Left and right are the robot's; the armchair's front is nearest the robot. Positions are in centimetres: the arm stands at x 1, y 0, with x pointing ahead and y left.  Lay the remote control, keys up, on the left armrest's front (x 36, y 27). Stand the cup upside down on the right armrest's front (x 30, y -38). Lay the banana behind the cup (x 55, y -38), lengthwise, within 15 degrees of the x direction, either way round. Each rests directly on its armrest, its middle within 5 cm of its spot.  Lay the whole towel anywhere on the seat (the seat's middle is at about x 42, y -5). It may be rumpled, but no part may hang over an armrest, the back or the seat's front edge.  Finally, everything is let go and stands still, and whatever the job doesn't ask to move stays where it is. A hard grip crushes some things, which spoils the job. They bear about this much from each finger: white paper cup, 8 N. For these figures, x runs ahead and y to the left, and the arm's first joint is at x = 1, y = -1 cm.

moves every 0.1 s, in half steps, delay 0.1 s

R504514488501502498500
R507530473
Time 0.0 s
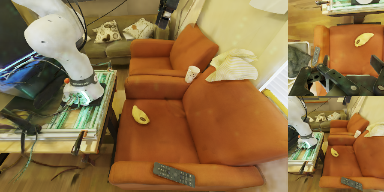C547 R512532347468593480498520598088e415455368

R513554450503506495500
R515572430505506493500
R520594409505508493500
R520606394506508492500
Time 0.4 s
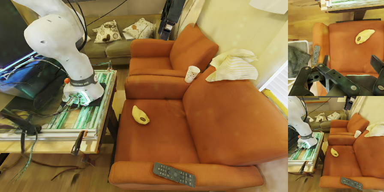C547 R514539342470594483502519598088e417455367

R523618387506508492500
R523624382506508492500
R525626381506508492500
R527626380507508490500
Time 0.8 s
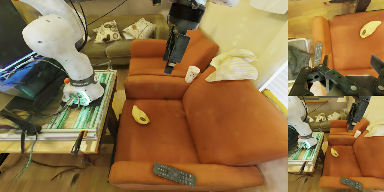C547 R517557326475596488509515599088e424455364

R527628380507508490500
R528628383507508490500
R530630387507508490500
R531632390508508491500
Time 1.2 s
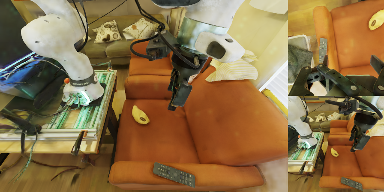C547 R521576309480598491514512598088e437457359

R534634392508508491500
R536636389507508493500
R538640390507508493500
R539644391506506495500
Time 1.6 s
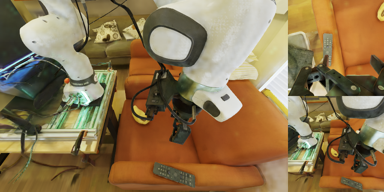C547 R524595294485599496520507598088e452462352

R536642399505506493500
R535636407503504495500
R534618424503502495500
R532602437505502496500
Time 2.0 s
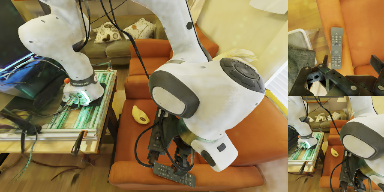C547 R526615281488599498524505597088e468473343

R530576450505500496500
R529558459503500495500
R524534473
R520516482
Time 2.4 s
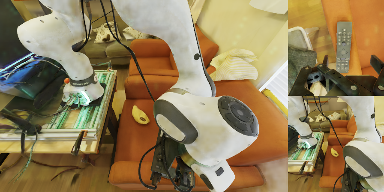C547 R528627275488599499525504597088e475482337

R515506489
R513500492
R510500492
R509500494
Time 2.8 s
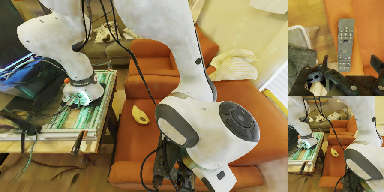C547 R530629274489599499525504597088e476483335

R506502495
R505502496
hold
hold
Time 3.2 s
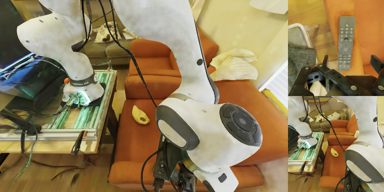C547 R530629273490600500525503597088e476484335

hold
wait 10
R499510502
R499524502
R499544502
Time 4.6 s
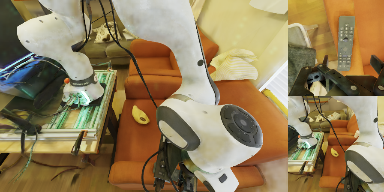C547 R531629273490600500525502597088e476484334

R500562503500502500500
R506576499
R508584496
R507578493
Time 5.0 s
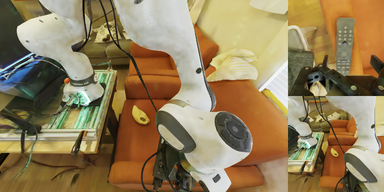C547 R529636275488599501525502597088e479488333

R507572490
R505556489
R508546489
R507534490
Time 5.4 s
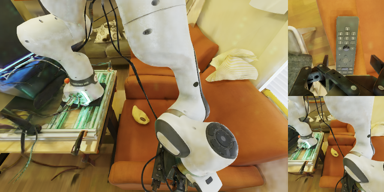C547 R529646275488599501526502597088e482494331

R508526491
R508518491
R508512491
R507510493
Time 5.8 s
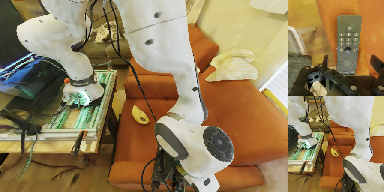C547 R529649274488599501526502597088e483496330

R507508493
R507508493
R505508496
R502506497
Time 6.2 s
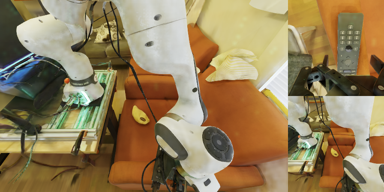C547 R530649274489599501526502597088e483497329

hold
hold
hold
hold
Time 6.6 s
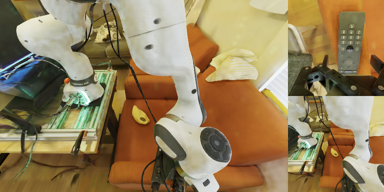C547 R530650273490599500526502597088e483497329

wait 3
R499498502502500501460
R499498502502500501460
R499498502502500501460
R499498502502500501460
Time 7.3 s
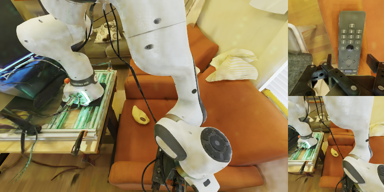C547 R530650273490600500526502597071e483497329

R499498502502500501460
R499498502502500501460
R499500502502500501460
R499500502502500501460
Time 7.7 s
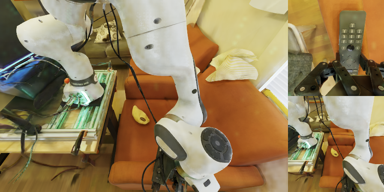C547 R530650273490600500526502597045e483497329

R499500502500500503460
R499500502499500502460
hold
hold
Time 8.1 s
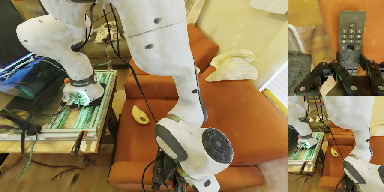C547 R530650274490599501526502597045e483497329

hold
hold
hold
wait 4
R498500496
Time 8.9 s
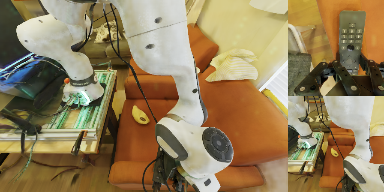C547 R530650274489599501525502597045e483497329

R498500496
R498500496
R498500496
hold
hold
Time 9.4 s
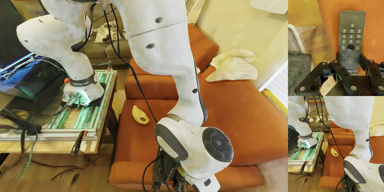C547 R530650274489599500525502597045e483497329

hold
hold
R498478503
R497456508
R495422518501498498490
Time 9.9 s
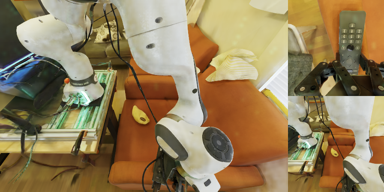C547 R530649273489599500526503597045e483497329

R492388533503494500490
R482372575506472499490
R472366617507450500490
R463386655508426499490
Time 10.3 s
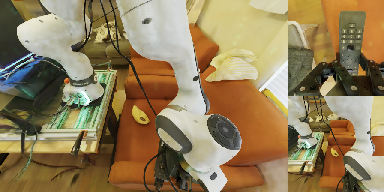C547 R531639276490599498519504598045e480489333

R459406678511410498490
R457430684511402495490
R456446679509398494490
R456456672509396494490
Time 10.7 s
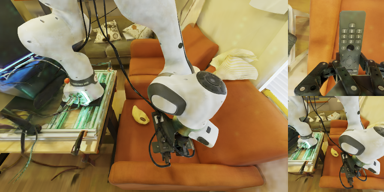C547 R528628299491600497478501598045e471476342

R458460666509396494490
R461462661509396494490
R464462657507396493490
R465464656507396493490
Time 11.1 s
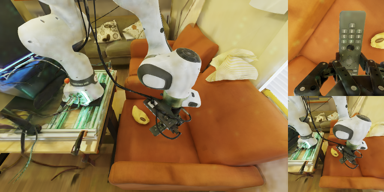C547 R524626324494600498434497575045e465469349

R465466656506396495490
R466470654506396495490
R468472651503394495490
R469476649503394495490
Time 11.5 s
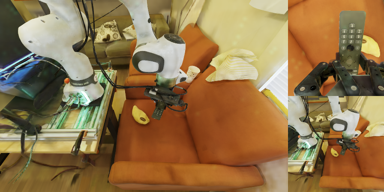C547 R521625348496600500406496533045e460465355

R470478648503396495490
R472482646505396496490
R473484644504396498490
R474488643504396498490
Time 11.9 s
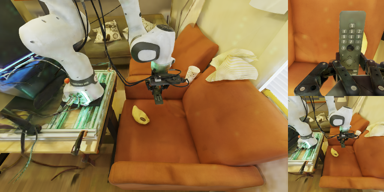C547 R517624373496600502402497482045e459463361

R475490644502396497490
R477496645503394500490
R478502648502394501490
R479510649503396502490
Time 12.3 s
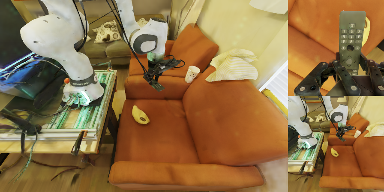C547 R512624396497600502423499436045e460464367

R484518652502398504490
R489530646504402505490
R492538641503408507490
R496554624501420506490
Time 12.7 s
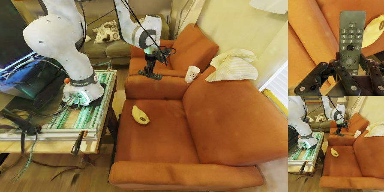C547 R508626418496600501462500407045e465467372

R499566609501430506490
R504574581501450506490
R508580555499464504490
R514574532500478503490
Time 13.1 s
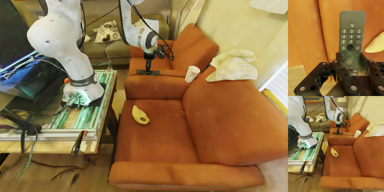C547 R505634433494600501493500400045e475475378

R515564520499486502490
R517546517501492498490
R516532519
R515516517
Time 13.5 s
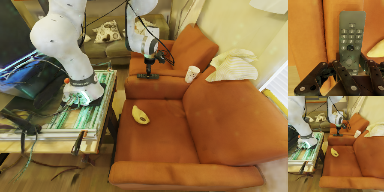C547 R505644435492600499500499400045e482482382

R513504516
R512500514
R512500514
R511500512
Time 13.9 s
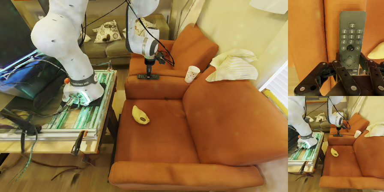C547 R506645435493600499500499400045e483484383

R511500512
R509500511
R504500508
R502500504
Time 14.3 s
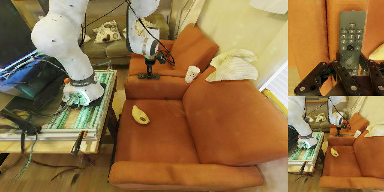C547 R507645436494600500500500400045e484484383

hold
R500498500500500500540
R498498499499500502540
R498498499499500502540
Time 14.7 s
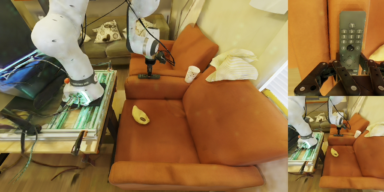C547 R507645437494600500501500400049e484484384

R498500499499500502536
R498500499499500502528
R498500499499500502519
R498500499499500502510
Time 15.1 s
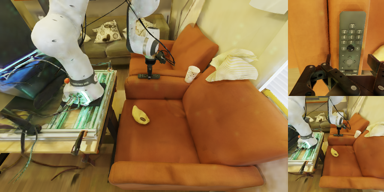C547 R507645437494600500501500400083e484484384

hold
hold
hold
hold
hold
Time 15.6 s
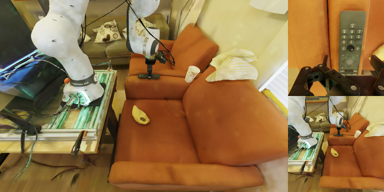C547 R507645437494600499501500400088e484484384

hold
hold
hold
hold
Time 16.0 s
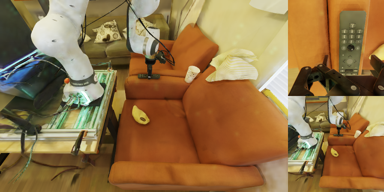C547 R507645437493600499500499400088e484484384

hold
hold
hold
R500480500
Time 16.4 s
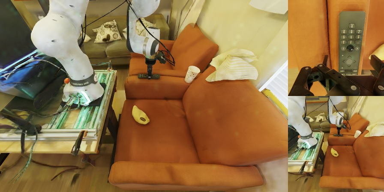C547 R507645437493600499500499400088e484484383

R500458500
R516430499499500494500
R531404495498502486500
R568406494490508466500
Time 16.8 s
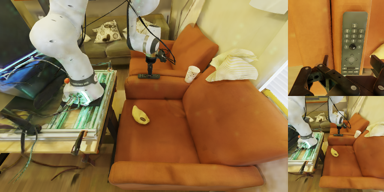C547 R508641439493600501500501400088e483483382

R597418494483512447500
R619448500479518432500
R633472512478522424500
R644492525483524420500
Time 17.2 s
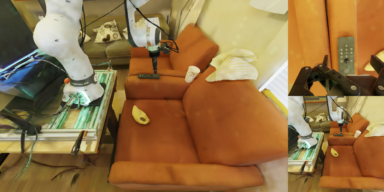C547 R522633438515599493495494400088e475477387

R652506530484524418500
R657520534486524419500
R659530535486522419500
R650534536488520423500
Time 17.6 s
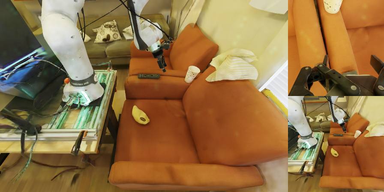C547 R543632439551583478480487403088e473482402

R642536538490516427500
R625532538493512437500
R611528536494510445500
R590520531499506456500
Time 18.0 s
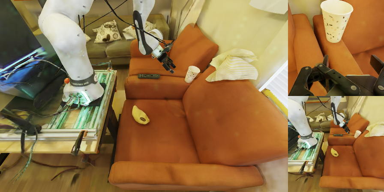C547 R560636441572560465466486407088e476496415

R575512528499504463500
R553504525501500474500
R536498522503498482500
R524494522505496486500
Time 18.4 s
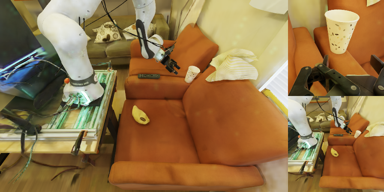C547 R569639442578549460460488409088e477506420

R517490517505496489500
R513490516507494490500
R511490515506494492500
R508494513505496493500
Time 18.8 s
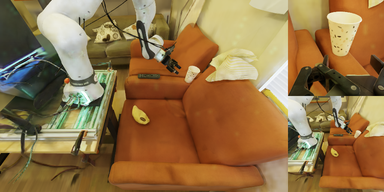C547 R571638443579547461461490409088e477507421

R505498511
R503502507
R502504504
R500506500
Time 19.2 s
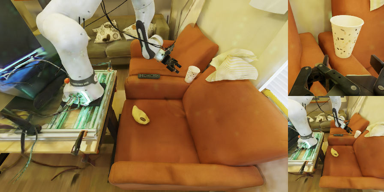C547 R571637445581545462461492408088e476508422

R501504498
hold
hold
hold
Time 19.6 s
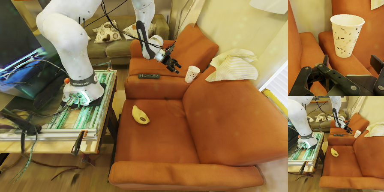C547 R572638445581545463462493408088e476508422

R509508494
R520516489
R534528482503502500500
R546538476
R555546473
R563548473
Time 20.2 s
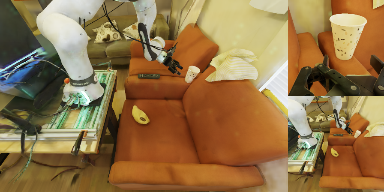C547 R576641443581545463462493408088e478511422

R564546474
R562544477
R557538481
R552532485
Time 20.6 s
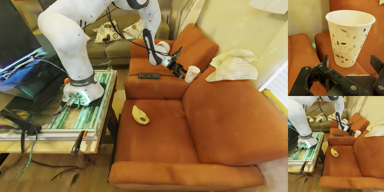C547 R584647438581545463461494408088e483518420

R544526489
R538522490
R529518493
R523514494
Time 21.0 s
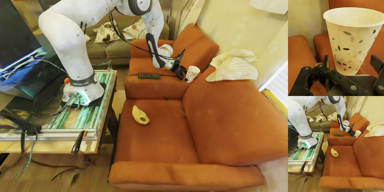C547 R590650436581545463460495408088e485523419

R517510497
R513506499
R508504499
R507502497
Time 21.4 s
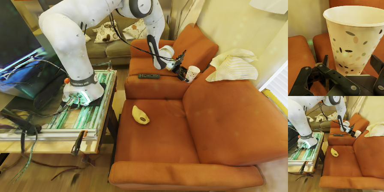C547 R592651435581545463460496408088e486525418

R507502497
R507502497
R504502498
hold
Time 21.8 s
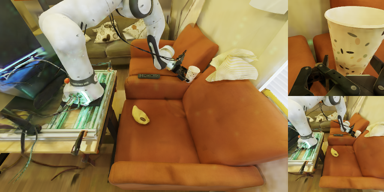C547 R592651435581545463461495408088e486525418

hold
R497502500
R496502502
hold
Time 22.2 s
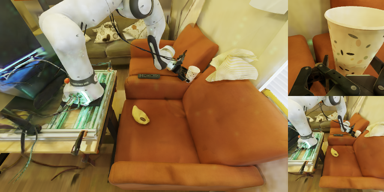C547 R593652435581545463461494408088e486526418

hold
hold
hold
hold
R500498500501502498481
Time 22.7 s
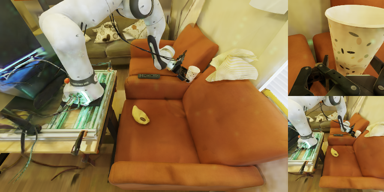C547 R592652435581546463461494408088e487526418

R500498500501500498481
R500498500501500498483
R500498497501500498493
hold
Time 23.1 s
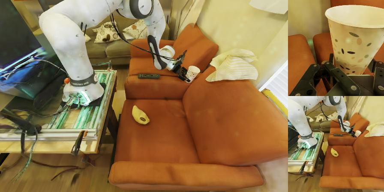C547 R593652435581546463461494408069e487526418

hold
hold
hold
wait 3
R501482498
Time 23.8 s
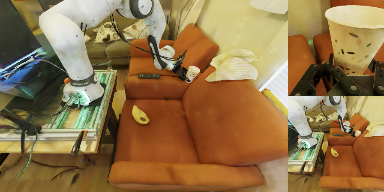C547 R593652435581546463461495408069e487526417

R504464498
R500434493497502500500
R497406491
R462382471492506501500
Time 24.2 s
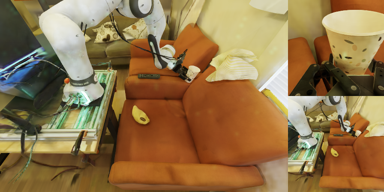C547 R594649436581545463461496408069e486523417

R425370453485510504500
R383372431475516507500
R347380418472520509500
R336394396464522516500
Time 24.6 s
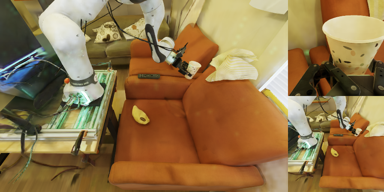C547 R588633430580542457456492410069e483509416

R334404377458524525500
R349416353454524534500
R362424341451526539500
R376434331449526545500
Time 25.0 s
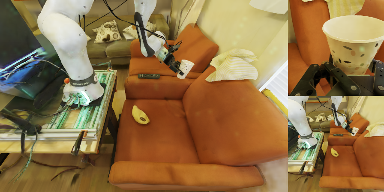C547 R568622413570539440448471420069e475495414

R386442328447526548500
R395450325447526551500
R401454324448528554500
R401458324450528555500
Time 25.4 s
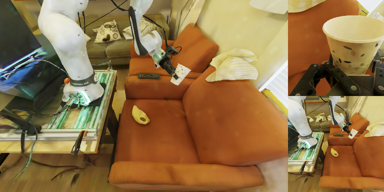C547 R553616389554532423448441439069e473487409

R401462327451528556500
R398466332456526557500
R396468335458526556500
R392470337460526557500
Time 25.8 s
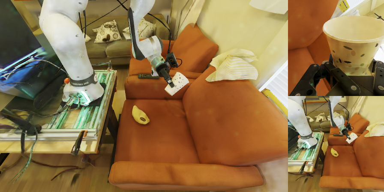C547 R540612362537522410459417463069e475486405

R391470339463528557500
R388474342464528558500
R386480342467528558500
R383486346470526557500
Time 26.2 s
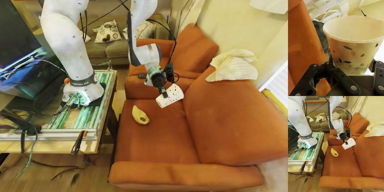C547 R526609338522511403479404484069e479487400

R382490347472526558500
R384494351474524558500
R389496355474522558500
R394498358477520557500
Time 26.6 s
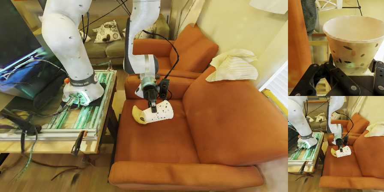C547 R508609315509502400503400498069e484490395

R399500361478520556500
R406504369481520552500
R410508374482520551500
R418516380484518547500
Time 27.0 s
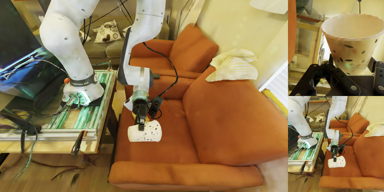C547 R493609295500492400527404507069e491498389

R425522387485518546500
R440532397489516541500
R455540408489516536500
R467542421493514531500
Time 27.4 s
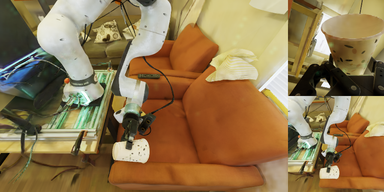C547 R481611280496485401546412512069e498508383

R475542434493512527500
R483534447497512522500
R488526458497510518500
R495516469498508513500
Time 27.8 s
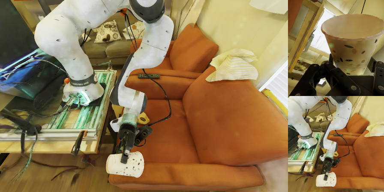C547 R477617271494481402555417513069e502519379

R498508479500508510500
R499502484500506510500
R499500487501506508500
R499498487501508508500
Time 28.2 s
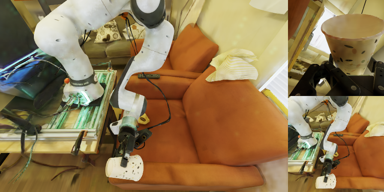C547 R477618270494480402557419513069e503522378

R496498488500508507500
R498498489501506506500
R496500492
R495500497
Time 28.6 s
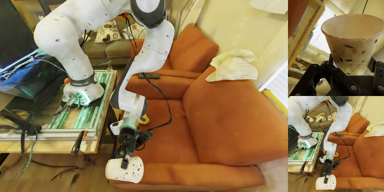C547 R477618268493480402559420512069e503522377

hold
hold
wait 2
R507502505498500506500
R514504505496500512500
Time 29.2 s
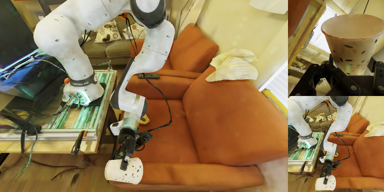C547 R477618268492481402560421511069e503522377

R524508507495500521500
R531512507494500530500
R541514511490498539500
R547516513487496547500
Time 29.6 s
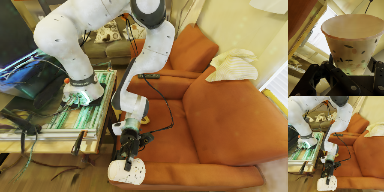C547 R480620268493480402568427510069e503523377

R550516515485496553500
R552516517484494555500
R552514517483494556500
R552510519484494557500
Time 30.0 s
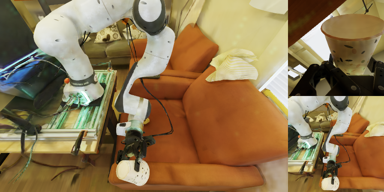C547 R486622268499476403584447512069e504528378

R551510518486492556500
R550510520485492553500
R546508518488490545500
R542510517489490541500
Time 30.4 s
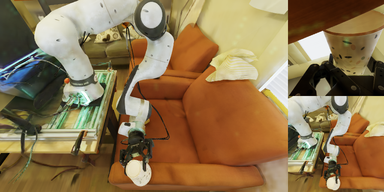C547 R492624269505472404595471513069e504533380

R533508516490490532500
R529506515492492526500
R522504513493492517500
R520502514495492511500
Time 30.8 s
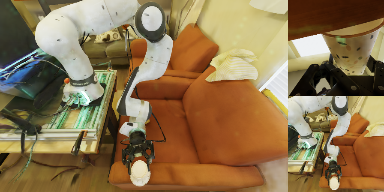C547 R495625269510471405598486514069e503536381

R515500513495490507500
R515498513495490504500
R514498515495490504500
R512498514495490504500
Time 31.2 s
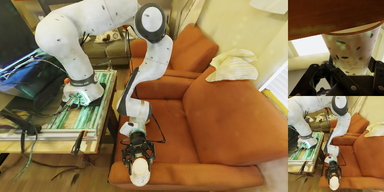C547 R495625270510471405598488514069e503536381

R511500512496492502500
R506500509498494503500
R504500505499496502520
R502500501500498500520
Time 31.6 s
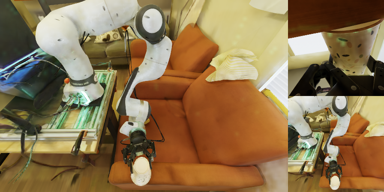C547 R497625271515469406598491518071e503537382

R498498499501500498517
R497498498501502498508
hold
hold
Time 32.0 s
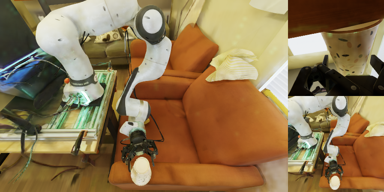C547 R497625271515469406598491519088e503538383

hold
hold
hold
hold
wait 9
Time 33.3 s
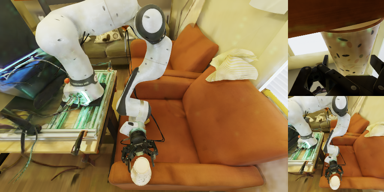C547 R497625271514469406598490518088e503537382

hold
R501490513501498496500
R503478527501496491500
R506456548502494487500
R506438568503492482500
R507424598514492469500
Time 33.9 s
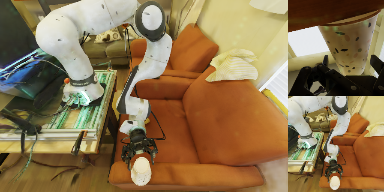C547 R497622273514470406597485519088e503533383

R505418623528492456500
R500432636550494442500
R495448640568496433500
R488466636584500429500
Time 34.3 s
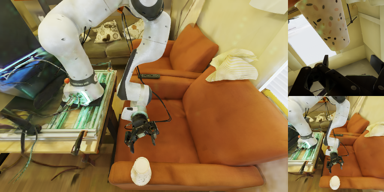C547 R499615288513480403590462520088e498514388

R487476630589502428500
R499490628592510430500
R510500629594516431500
R528512634593526436500
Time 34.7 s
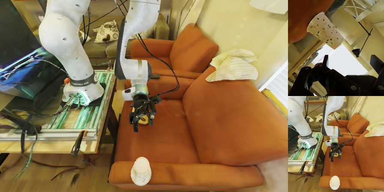C547 R499614307510519402570429493088e483484384

R543520635592534437500
R556528634589546445500
R563536634589552452500
R570548634587560458500
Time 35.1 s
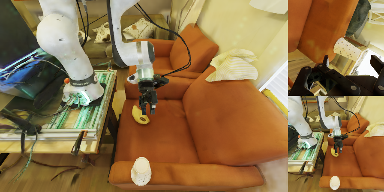C547 R505619327506560420540426447088e466467374

R576560633585564462500
R562580628581570471500
R548598624578572476500
R513628614573578490500
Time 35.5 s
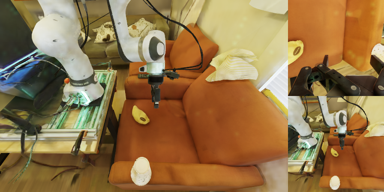C547 R514625347499589454502454411088e463466368

R486652605569580499500
R451672588561578511500
R429680575553576518500
R418678565547568523500
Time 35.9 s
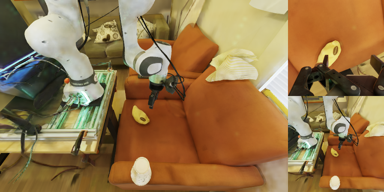C547 R510642361490599489461486409088e475474360

R417670559543564525500
R428652555537554521500
R440636551533548518500
R455610547527536514500
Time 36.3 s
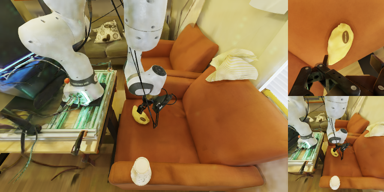C547 R497661366479597514434496425088e486491343

R468590543521526512500
R483564535514516507500
R495544528509506504500
R500530524
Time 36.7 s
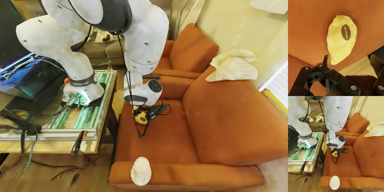C547 R491671369477594525424499435088e488504331

R500522522
R499520519
R496520517
R495520514
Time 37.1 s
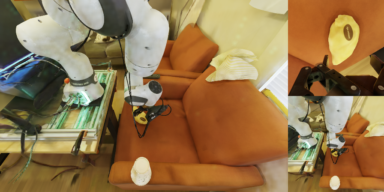C547 R492672371477594527423500436088e489506330

R495516511
R498512506
R500506503
hold
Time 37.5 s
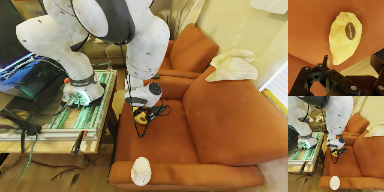C547 R491675372476593528424500435088e490508330

R501496498
R501496498
R501496498
R500496497
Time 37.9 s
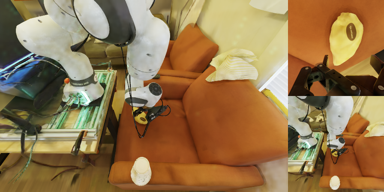C547 R492675372476593528424500435088e490509330

R500496497
R498496496
R499496494
R499496494
R499496494
R498496496
R498496496
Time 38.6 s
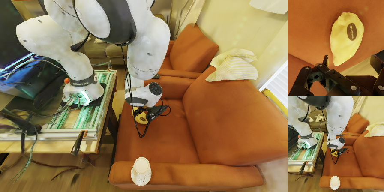C547 R492675373477593528424501435088e490509330

R497496498
R496496499
R496498499
R496498499
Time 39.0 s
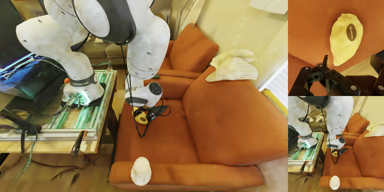C547 R492675372477593528424500435088e490508330

hold
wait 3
R495508511
R488516521
R479528537
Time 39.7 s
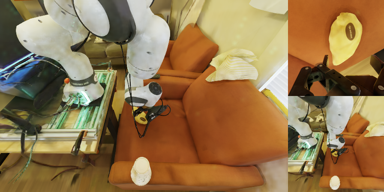C547 R491674372476593527424500434088e490508331

R475542551
R471560555
R470574554
R475582543
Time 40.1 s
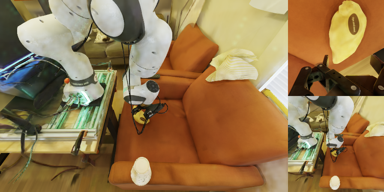C547 R487677378476593526425499434088e494512336

R483588535
R490586525
R494582523
R495574521
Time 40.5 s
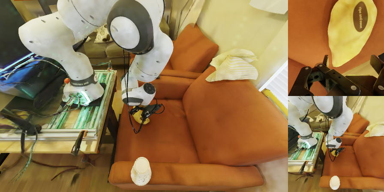C547 R484686382475593526425499433088e499521341

R495568521
R497558518
R499550516
R500538514
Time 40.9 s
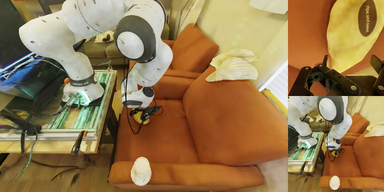C547 R482692383475593526425499433088e500528343

R502530511
R502524511
R503522509
R502522511501504498460
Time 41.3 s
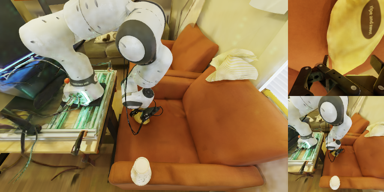C547 R482694384475593526425499433088e501530343

R500522510501504498460
R500520510501502498460
R500516507500502500460
R499510504500500500460
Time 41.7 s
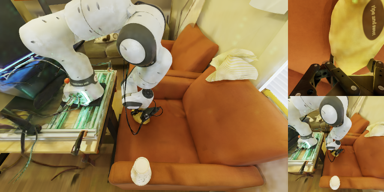C547 R483695385476593527425500434064e501532343

R499508502500500500460
R499506502500500500460
R499506502500500500460
R499506502
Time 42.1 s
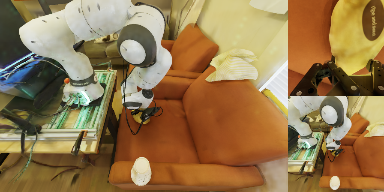C547 R483696385477593527424500435062e501532344

R499506502
R499506502
R499506502
R499506502
R499506502
R499506502
R499506502
R499506502
R499506502
R499506502
R499506502
R505486496497504500490
R511464491496506499490
R523430482492512497490
R534394472489516495490
R543352459486522493490
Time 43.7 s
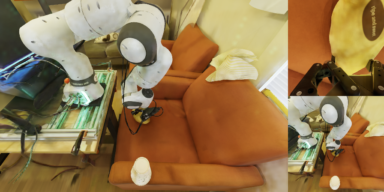C547 R485694384479594527421500438062e501529344

R546320452483526493490
R549300439480534493490
R549292429480538493490
R549296419481546496490
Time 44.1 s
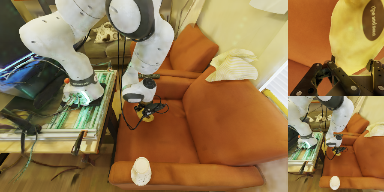C547 R496675378488597522413501451062e496510345

R548304409481552499490
R550322393484562501490
R553338378486568502490
R556364364488574504490
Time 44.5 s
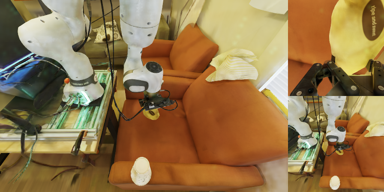C547 R509652366497599516403501477061e482486344

R559388356489580505490
R564412352494584505490
R574430352495586507490
R581446352499588504490
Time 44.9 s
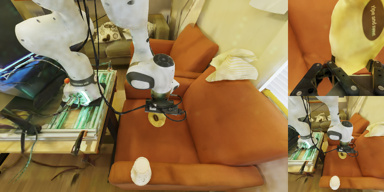C547 R521637345504599511402502518061e468474340

R584454351500590503490
R586466348503592502490
R586476345504592501490
R590492343507594497490
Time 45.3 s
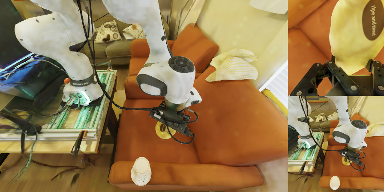C547 R536630322510599507421504561061e466474337

R592504343509594497490
R592518350511590495490
R593526353511588495490
R588540366509578494490
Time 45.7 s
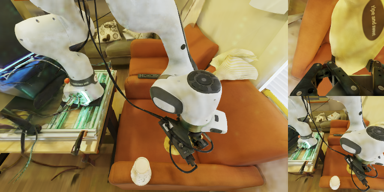C547 R549629299517599503458505591061e470480332

R581552376509572494490
R568568396508558496490
R557580408507546497490
R539584430506532499490
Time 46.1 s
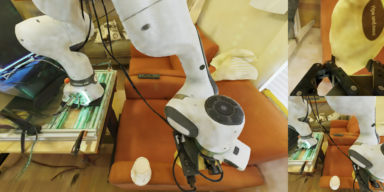C547 R561635283522598499493503600061e478492327

R529584445504520501490
R517572458503512502490
R511558466502506501490
R508540471
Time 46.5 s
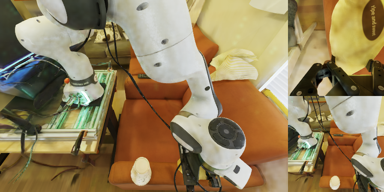C547 R565648277522598498503501600061e483504323

R506528475
R502514477
R499504480
R497498481
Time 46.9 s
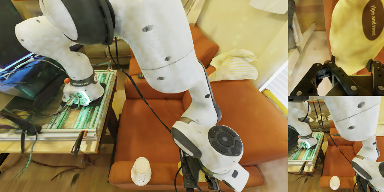C547 R566653276522598498504501600061e485509322

R495496482
R494496484
R494496484
R495496487
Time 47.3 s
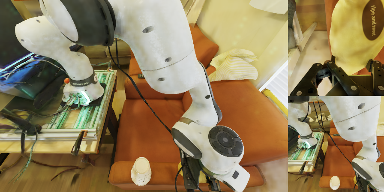C547 R566653275522598498504501600061e485509321

R494498491
R495498497
hold
R498500503502498501528
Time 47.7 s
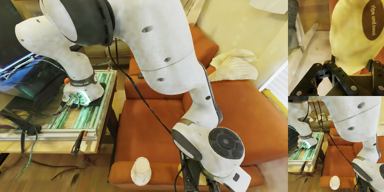C547 R566652273522598497505502600061e485509321

R498500503502498501528
R499500502502498501528
R499498502502498501520
R500498500500498500512
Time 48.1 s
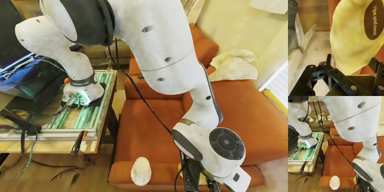C547 R566652274521598498505501600082e485509321

hold
hold
hold
hold
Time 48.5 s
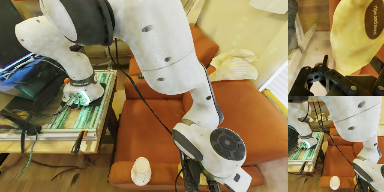C547 R566652273521598498504501600088e485509321

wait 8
R505492503
R510486507
R513464509
R516442511
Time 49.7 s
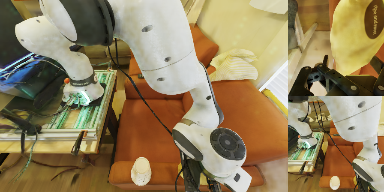C547 R566652274521598498504501600088e484509321

R502396514
R485360519
R473332539
R464316558503504502500
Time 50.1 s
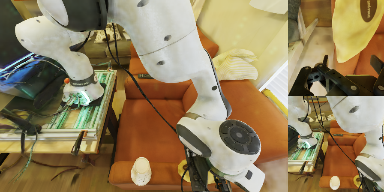C547 R569640273524597498503502600088e482502324

R472324593503504500500
R480340620502504497500
R490362647502504497500
R498380660503504495500
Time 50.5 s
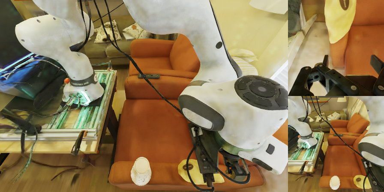C547 R570615283526596498501502600088e474484332

R504392666503504492500
R509400665501504491500
R513406660501506488500
R520410657501506488500
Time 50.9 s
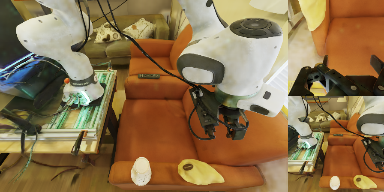C547 R574600307530595500499500600088e468472344

R524414655501506488500
R526416655499506487500
R530418653499504487500
R530422653499504487500
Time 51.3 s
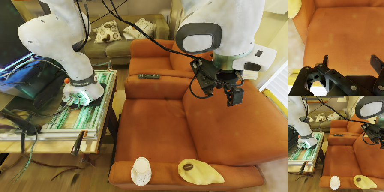C547 R581587331536593501499500600088e463466354

R535428653499504487500
R537434653499506487500
R545444653499506487500
R552450653499506487500
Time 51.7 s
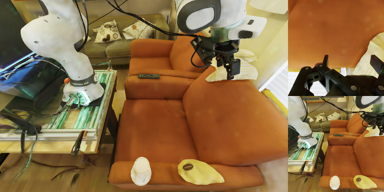C547 R587577356541591501498500600088e460464362

R557460642499506487500
R563466634501506488500
R562476611500504490500
R560486596501504491500
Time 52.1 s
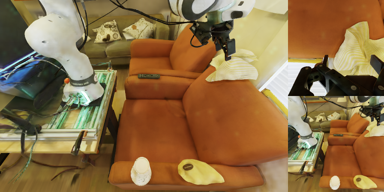C547 R593570379546589501497500600088e460464367

R552494568500506493500
R545498551499506494500
R535500530500506497500
R526502515
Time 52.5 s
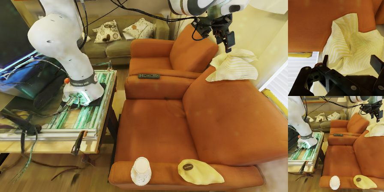C547 R598568390549587502497499600088e463465370

R519502504
R514502500
R512502501
R510502502
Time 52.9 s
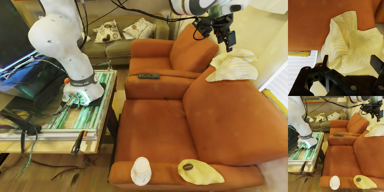C547 R600568391550587502497499600088e465466371

R508504503
R506504502
R504502501
hold
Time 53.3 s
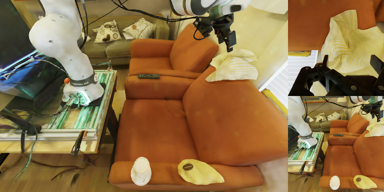C547 R601569392550587501499500600088e466467371

hold
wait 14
R503510500
R510522500
R521542498
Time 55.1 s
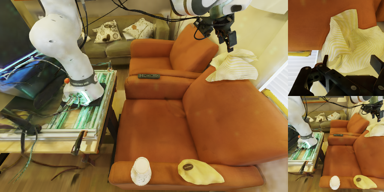C547 R602569392550587501499500600088e466467371

R533558498
R548572497
R562578499
R568582501
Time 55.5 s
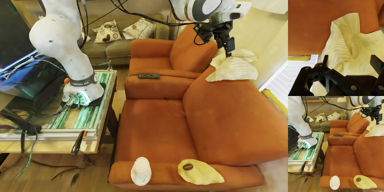C547 R603576391548588500499501600088e471470372

R571582503
R568574504502500494500
R564566506502500494500
R557552506502500494500
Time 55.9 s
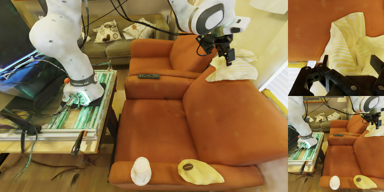C547 R609588390547588500499500600088e479477372

R551542504502502494500
R544532504500502493500
R538528502502502494500
R530524502502500494500
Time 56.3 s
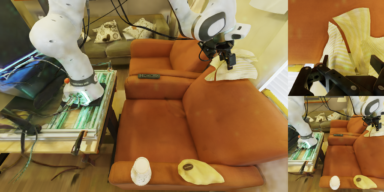C547 R613594391547588500499500600088e484482373

R526514501502500494500
R523506502502500494460
R520502499502500494460
R520500499502500494460
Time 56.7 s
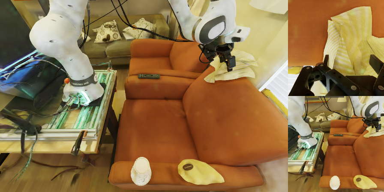C547 R614596391548588500499500600081e486484373

R517502500502500494460
R514504500501500496460
R510504500500500497460
R506502502501500498460
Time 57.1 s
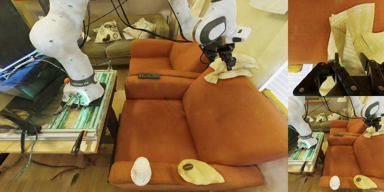C547 R616596391549587500499500600046e486485373

R503500502500502500460
R500500503500502500460
R499498504500502500460
R498500503
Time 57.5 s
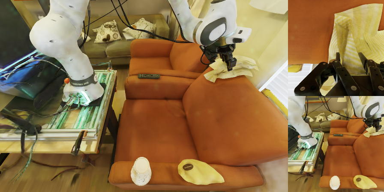C547 R617596391550587500499500600044e487486374

hold
hold
hold
hold
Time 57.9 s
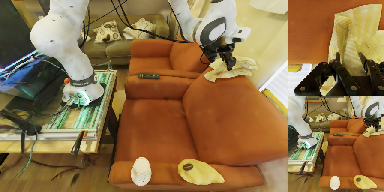C547 R617596391550587500500500600044e487486374

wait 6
R490482498
R481464499
R465434498
R450408499
R425382496
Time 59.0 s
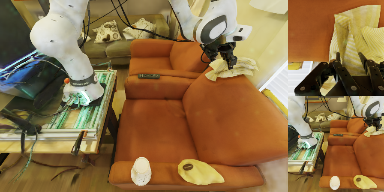C547 R617593391551586500500500600043e485484374

R401364495500500507490
R369366485500498514490
R343376476501498520490
R315404461502496528490
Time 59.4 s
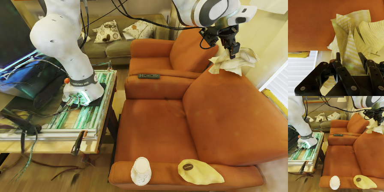C547 R609575390550587499501500600043e473473372

R298428450500496534490
R288462437501494537490
R286486434500492539490
R293520429501492537490
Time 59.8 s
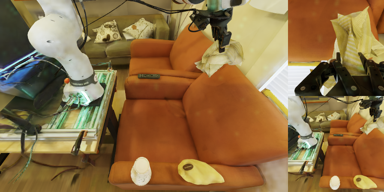C547 R586566382536593499503501600042e455461369

R303546426502492536490
R320574426503494531490
R334592423504494529490
R353608424504494525490
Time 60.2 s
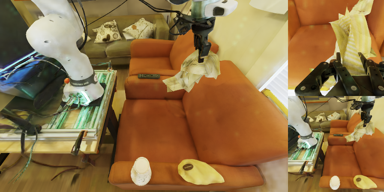C547 R560573370518598498502502600042e443457367

R366616426504494522490
R384626432503494517490
R400638438504494512490
R417652445505494511490
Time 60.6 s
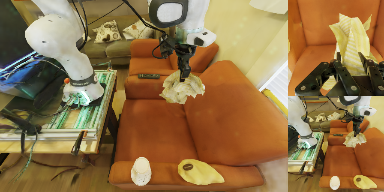C547 R541591358506600498502502600041e443457365

R431664449503494509490
R448674456504494508490
R460682463504494505490
R475686470503496502490
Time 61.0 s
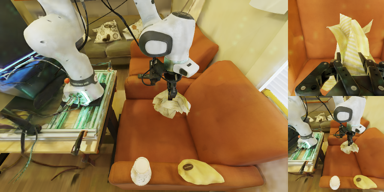C547 R531615350501600499501501600041e456462362

R484690477
R494686481
R503682485
R508674489
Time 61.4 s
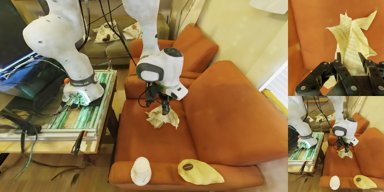C547 R526641347500600498501502600040e477476358

R510666492
R512650496
R514636500506496499490
R517612504504496498490
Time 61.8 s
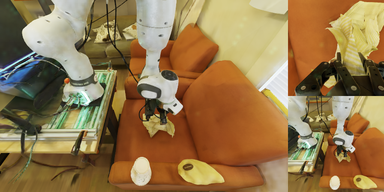C547 R525663344499600498501502600040e492495354

R509596508506498499490
R496582517506498502464
R491572520506498502466
R500500500500500500466
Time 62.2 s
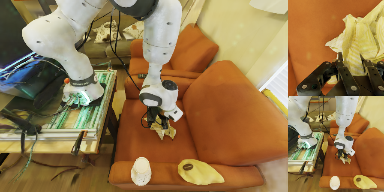C547 R528673342500600497501503600035e497505353

R500500500500500500466
R504490501
R503492502
R505492503
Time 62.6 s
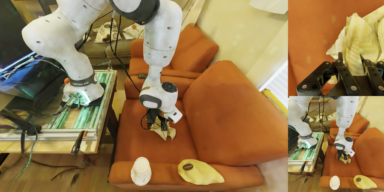C547 R527675341500600497501503600034e498507352

R505492503
R505492503
R504500505
R504508505
R504516505
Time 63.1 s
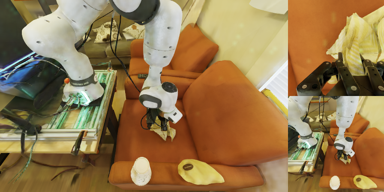C547 R527675341500600497501503600034e498507352

R504526505
R504530505
R504534505
R504530505
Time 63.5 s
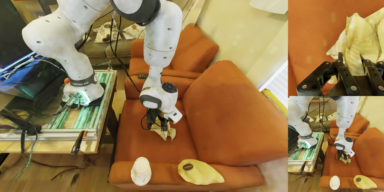C547 R527676341499600497501503600034e498508352

R504526505
R504524508501500498540
R506522509501500498540
R506520509501500498540
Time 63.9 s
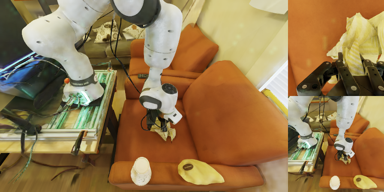C547 R527677341499600497501503600039e499509352

R503518509501500498540
R500514510501498498537
R499512512503498500528
R499506512503498500519
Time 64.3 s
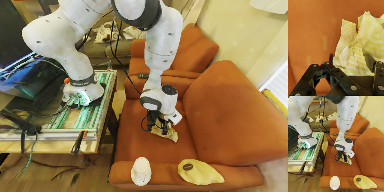C547 R528679341500600497501503600074e499511352

R501500506502500501511
R501496498
R500492493
R500492493
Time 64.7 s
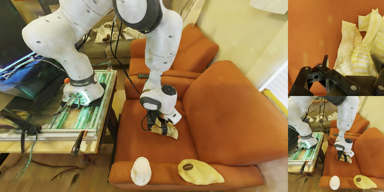C547 R528680343500600497501503600089e500513352

R497494493
R497494493
R497494493
R497494493
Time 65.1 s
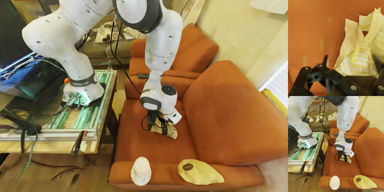C547 R528680342500600497501503600089e500513352

R497494493
R498494496
R498494496
R498494499
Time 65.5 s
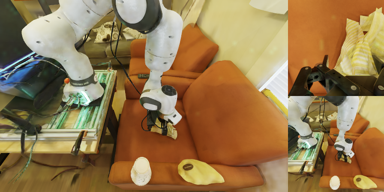C547 R528680342500600497501503600089e499513352

R500494500
R497496500
hold
R496500502
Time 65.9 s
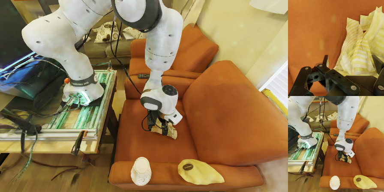C547 R528680342500600497501503600089e499512352

R496500502
R496500502
hold
hold
hold
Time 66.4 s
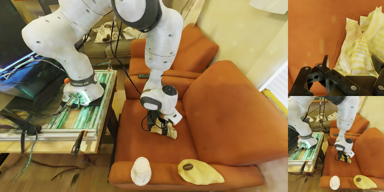C547 R528680342499600498501502600089e499512352

hold
R502478501
R502458501
R500424500
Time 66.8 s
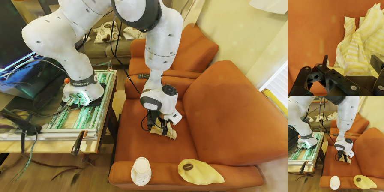C547 R528679342499600498501502600089e499510352

R499398502
R497366500
R494342501
R498324503
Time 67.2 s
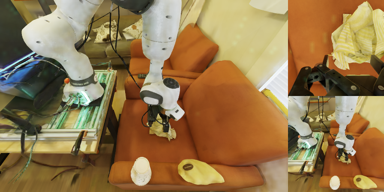C547 R529667341500600498502502600089e494499353

R499314504
R505314506
R513320506
R515342506
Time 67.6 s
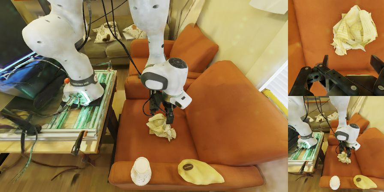C547 R531642341500600498501502600089e480479356

R518362505
R515394503
R512418504
R508452503
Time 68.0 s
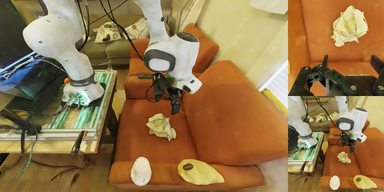C547 R534622342500600498500502600089e465467359

R504476501
R503492502
hold
R504500501
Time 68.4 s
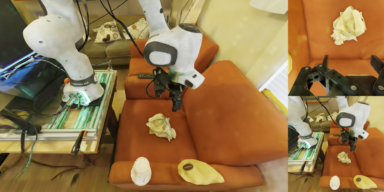C547 R534617342500600498499502600089e461465360

R507500500
R507498500
R506498499
R507500497
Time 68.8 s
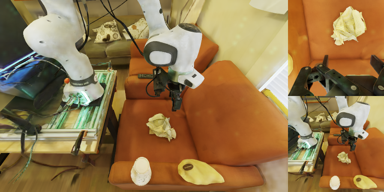C547 R534617342499600498501502600089e461464360

R507500497
R507500497
R504500498
hold
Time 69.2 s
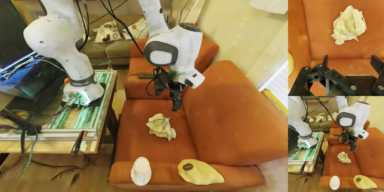C547 R535617342500600497501503600089e461464360

hold
hold
hold
hold
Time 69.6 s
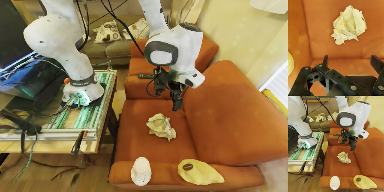C547 R535617342500600497501503600089e461464360

hold
hold
hold
hold
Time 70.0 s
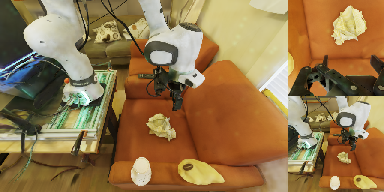C547 R535617342500600497501503600089e461464360

hold
hold
hold
hold
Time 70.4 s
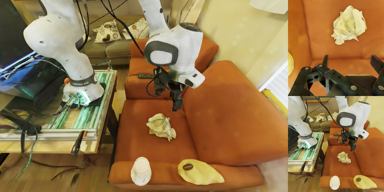C547 R535617342500600497501503600089e461464360

done
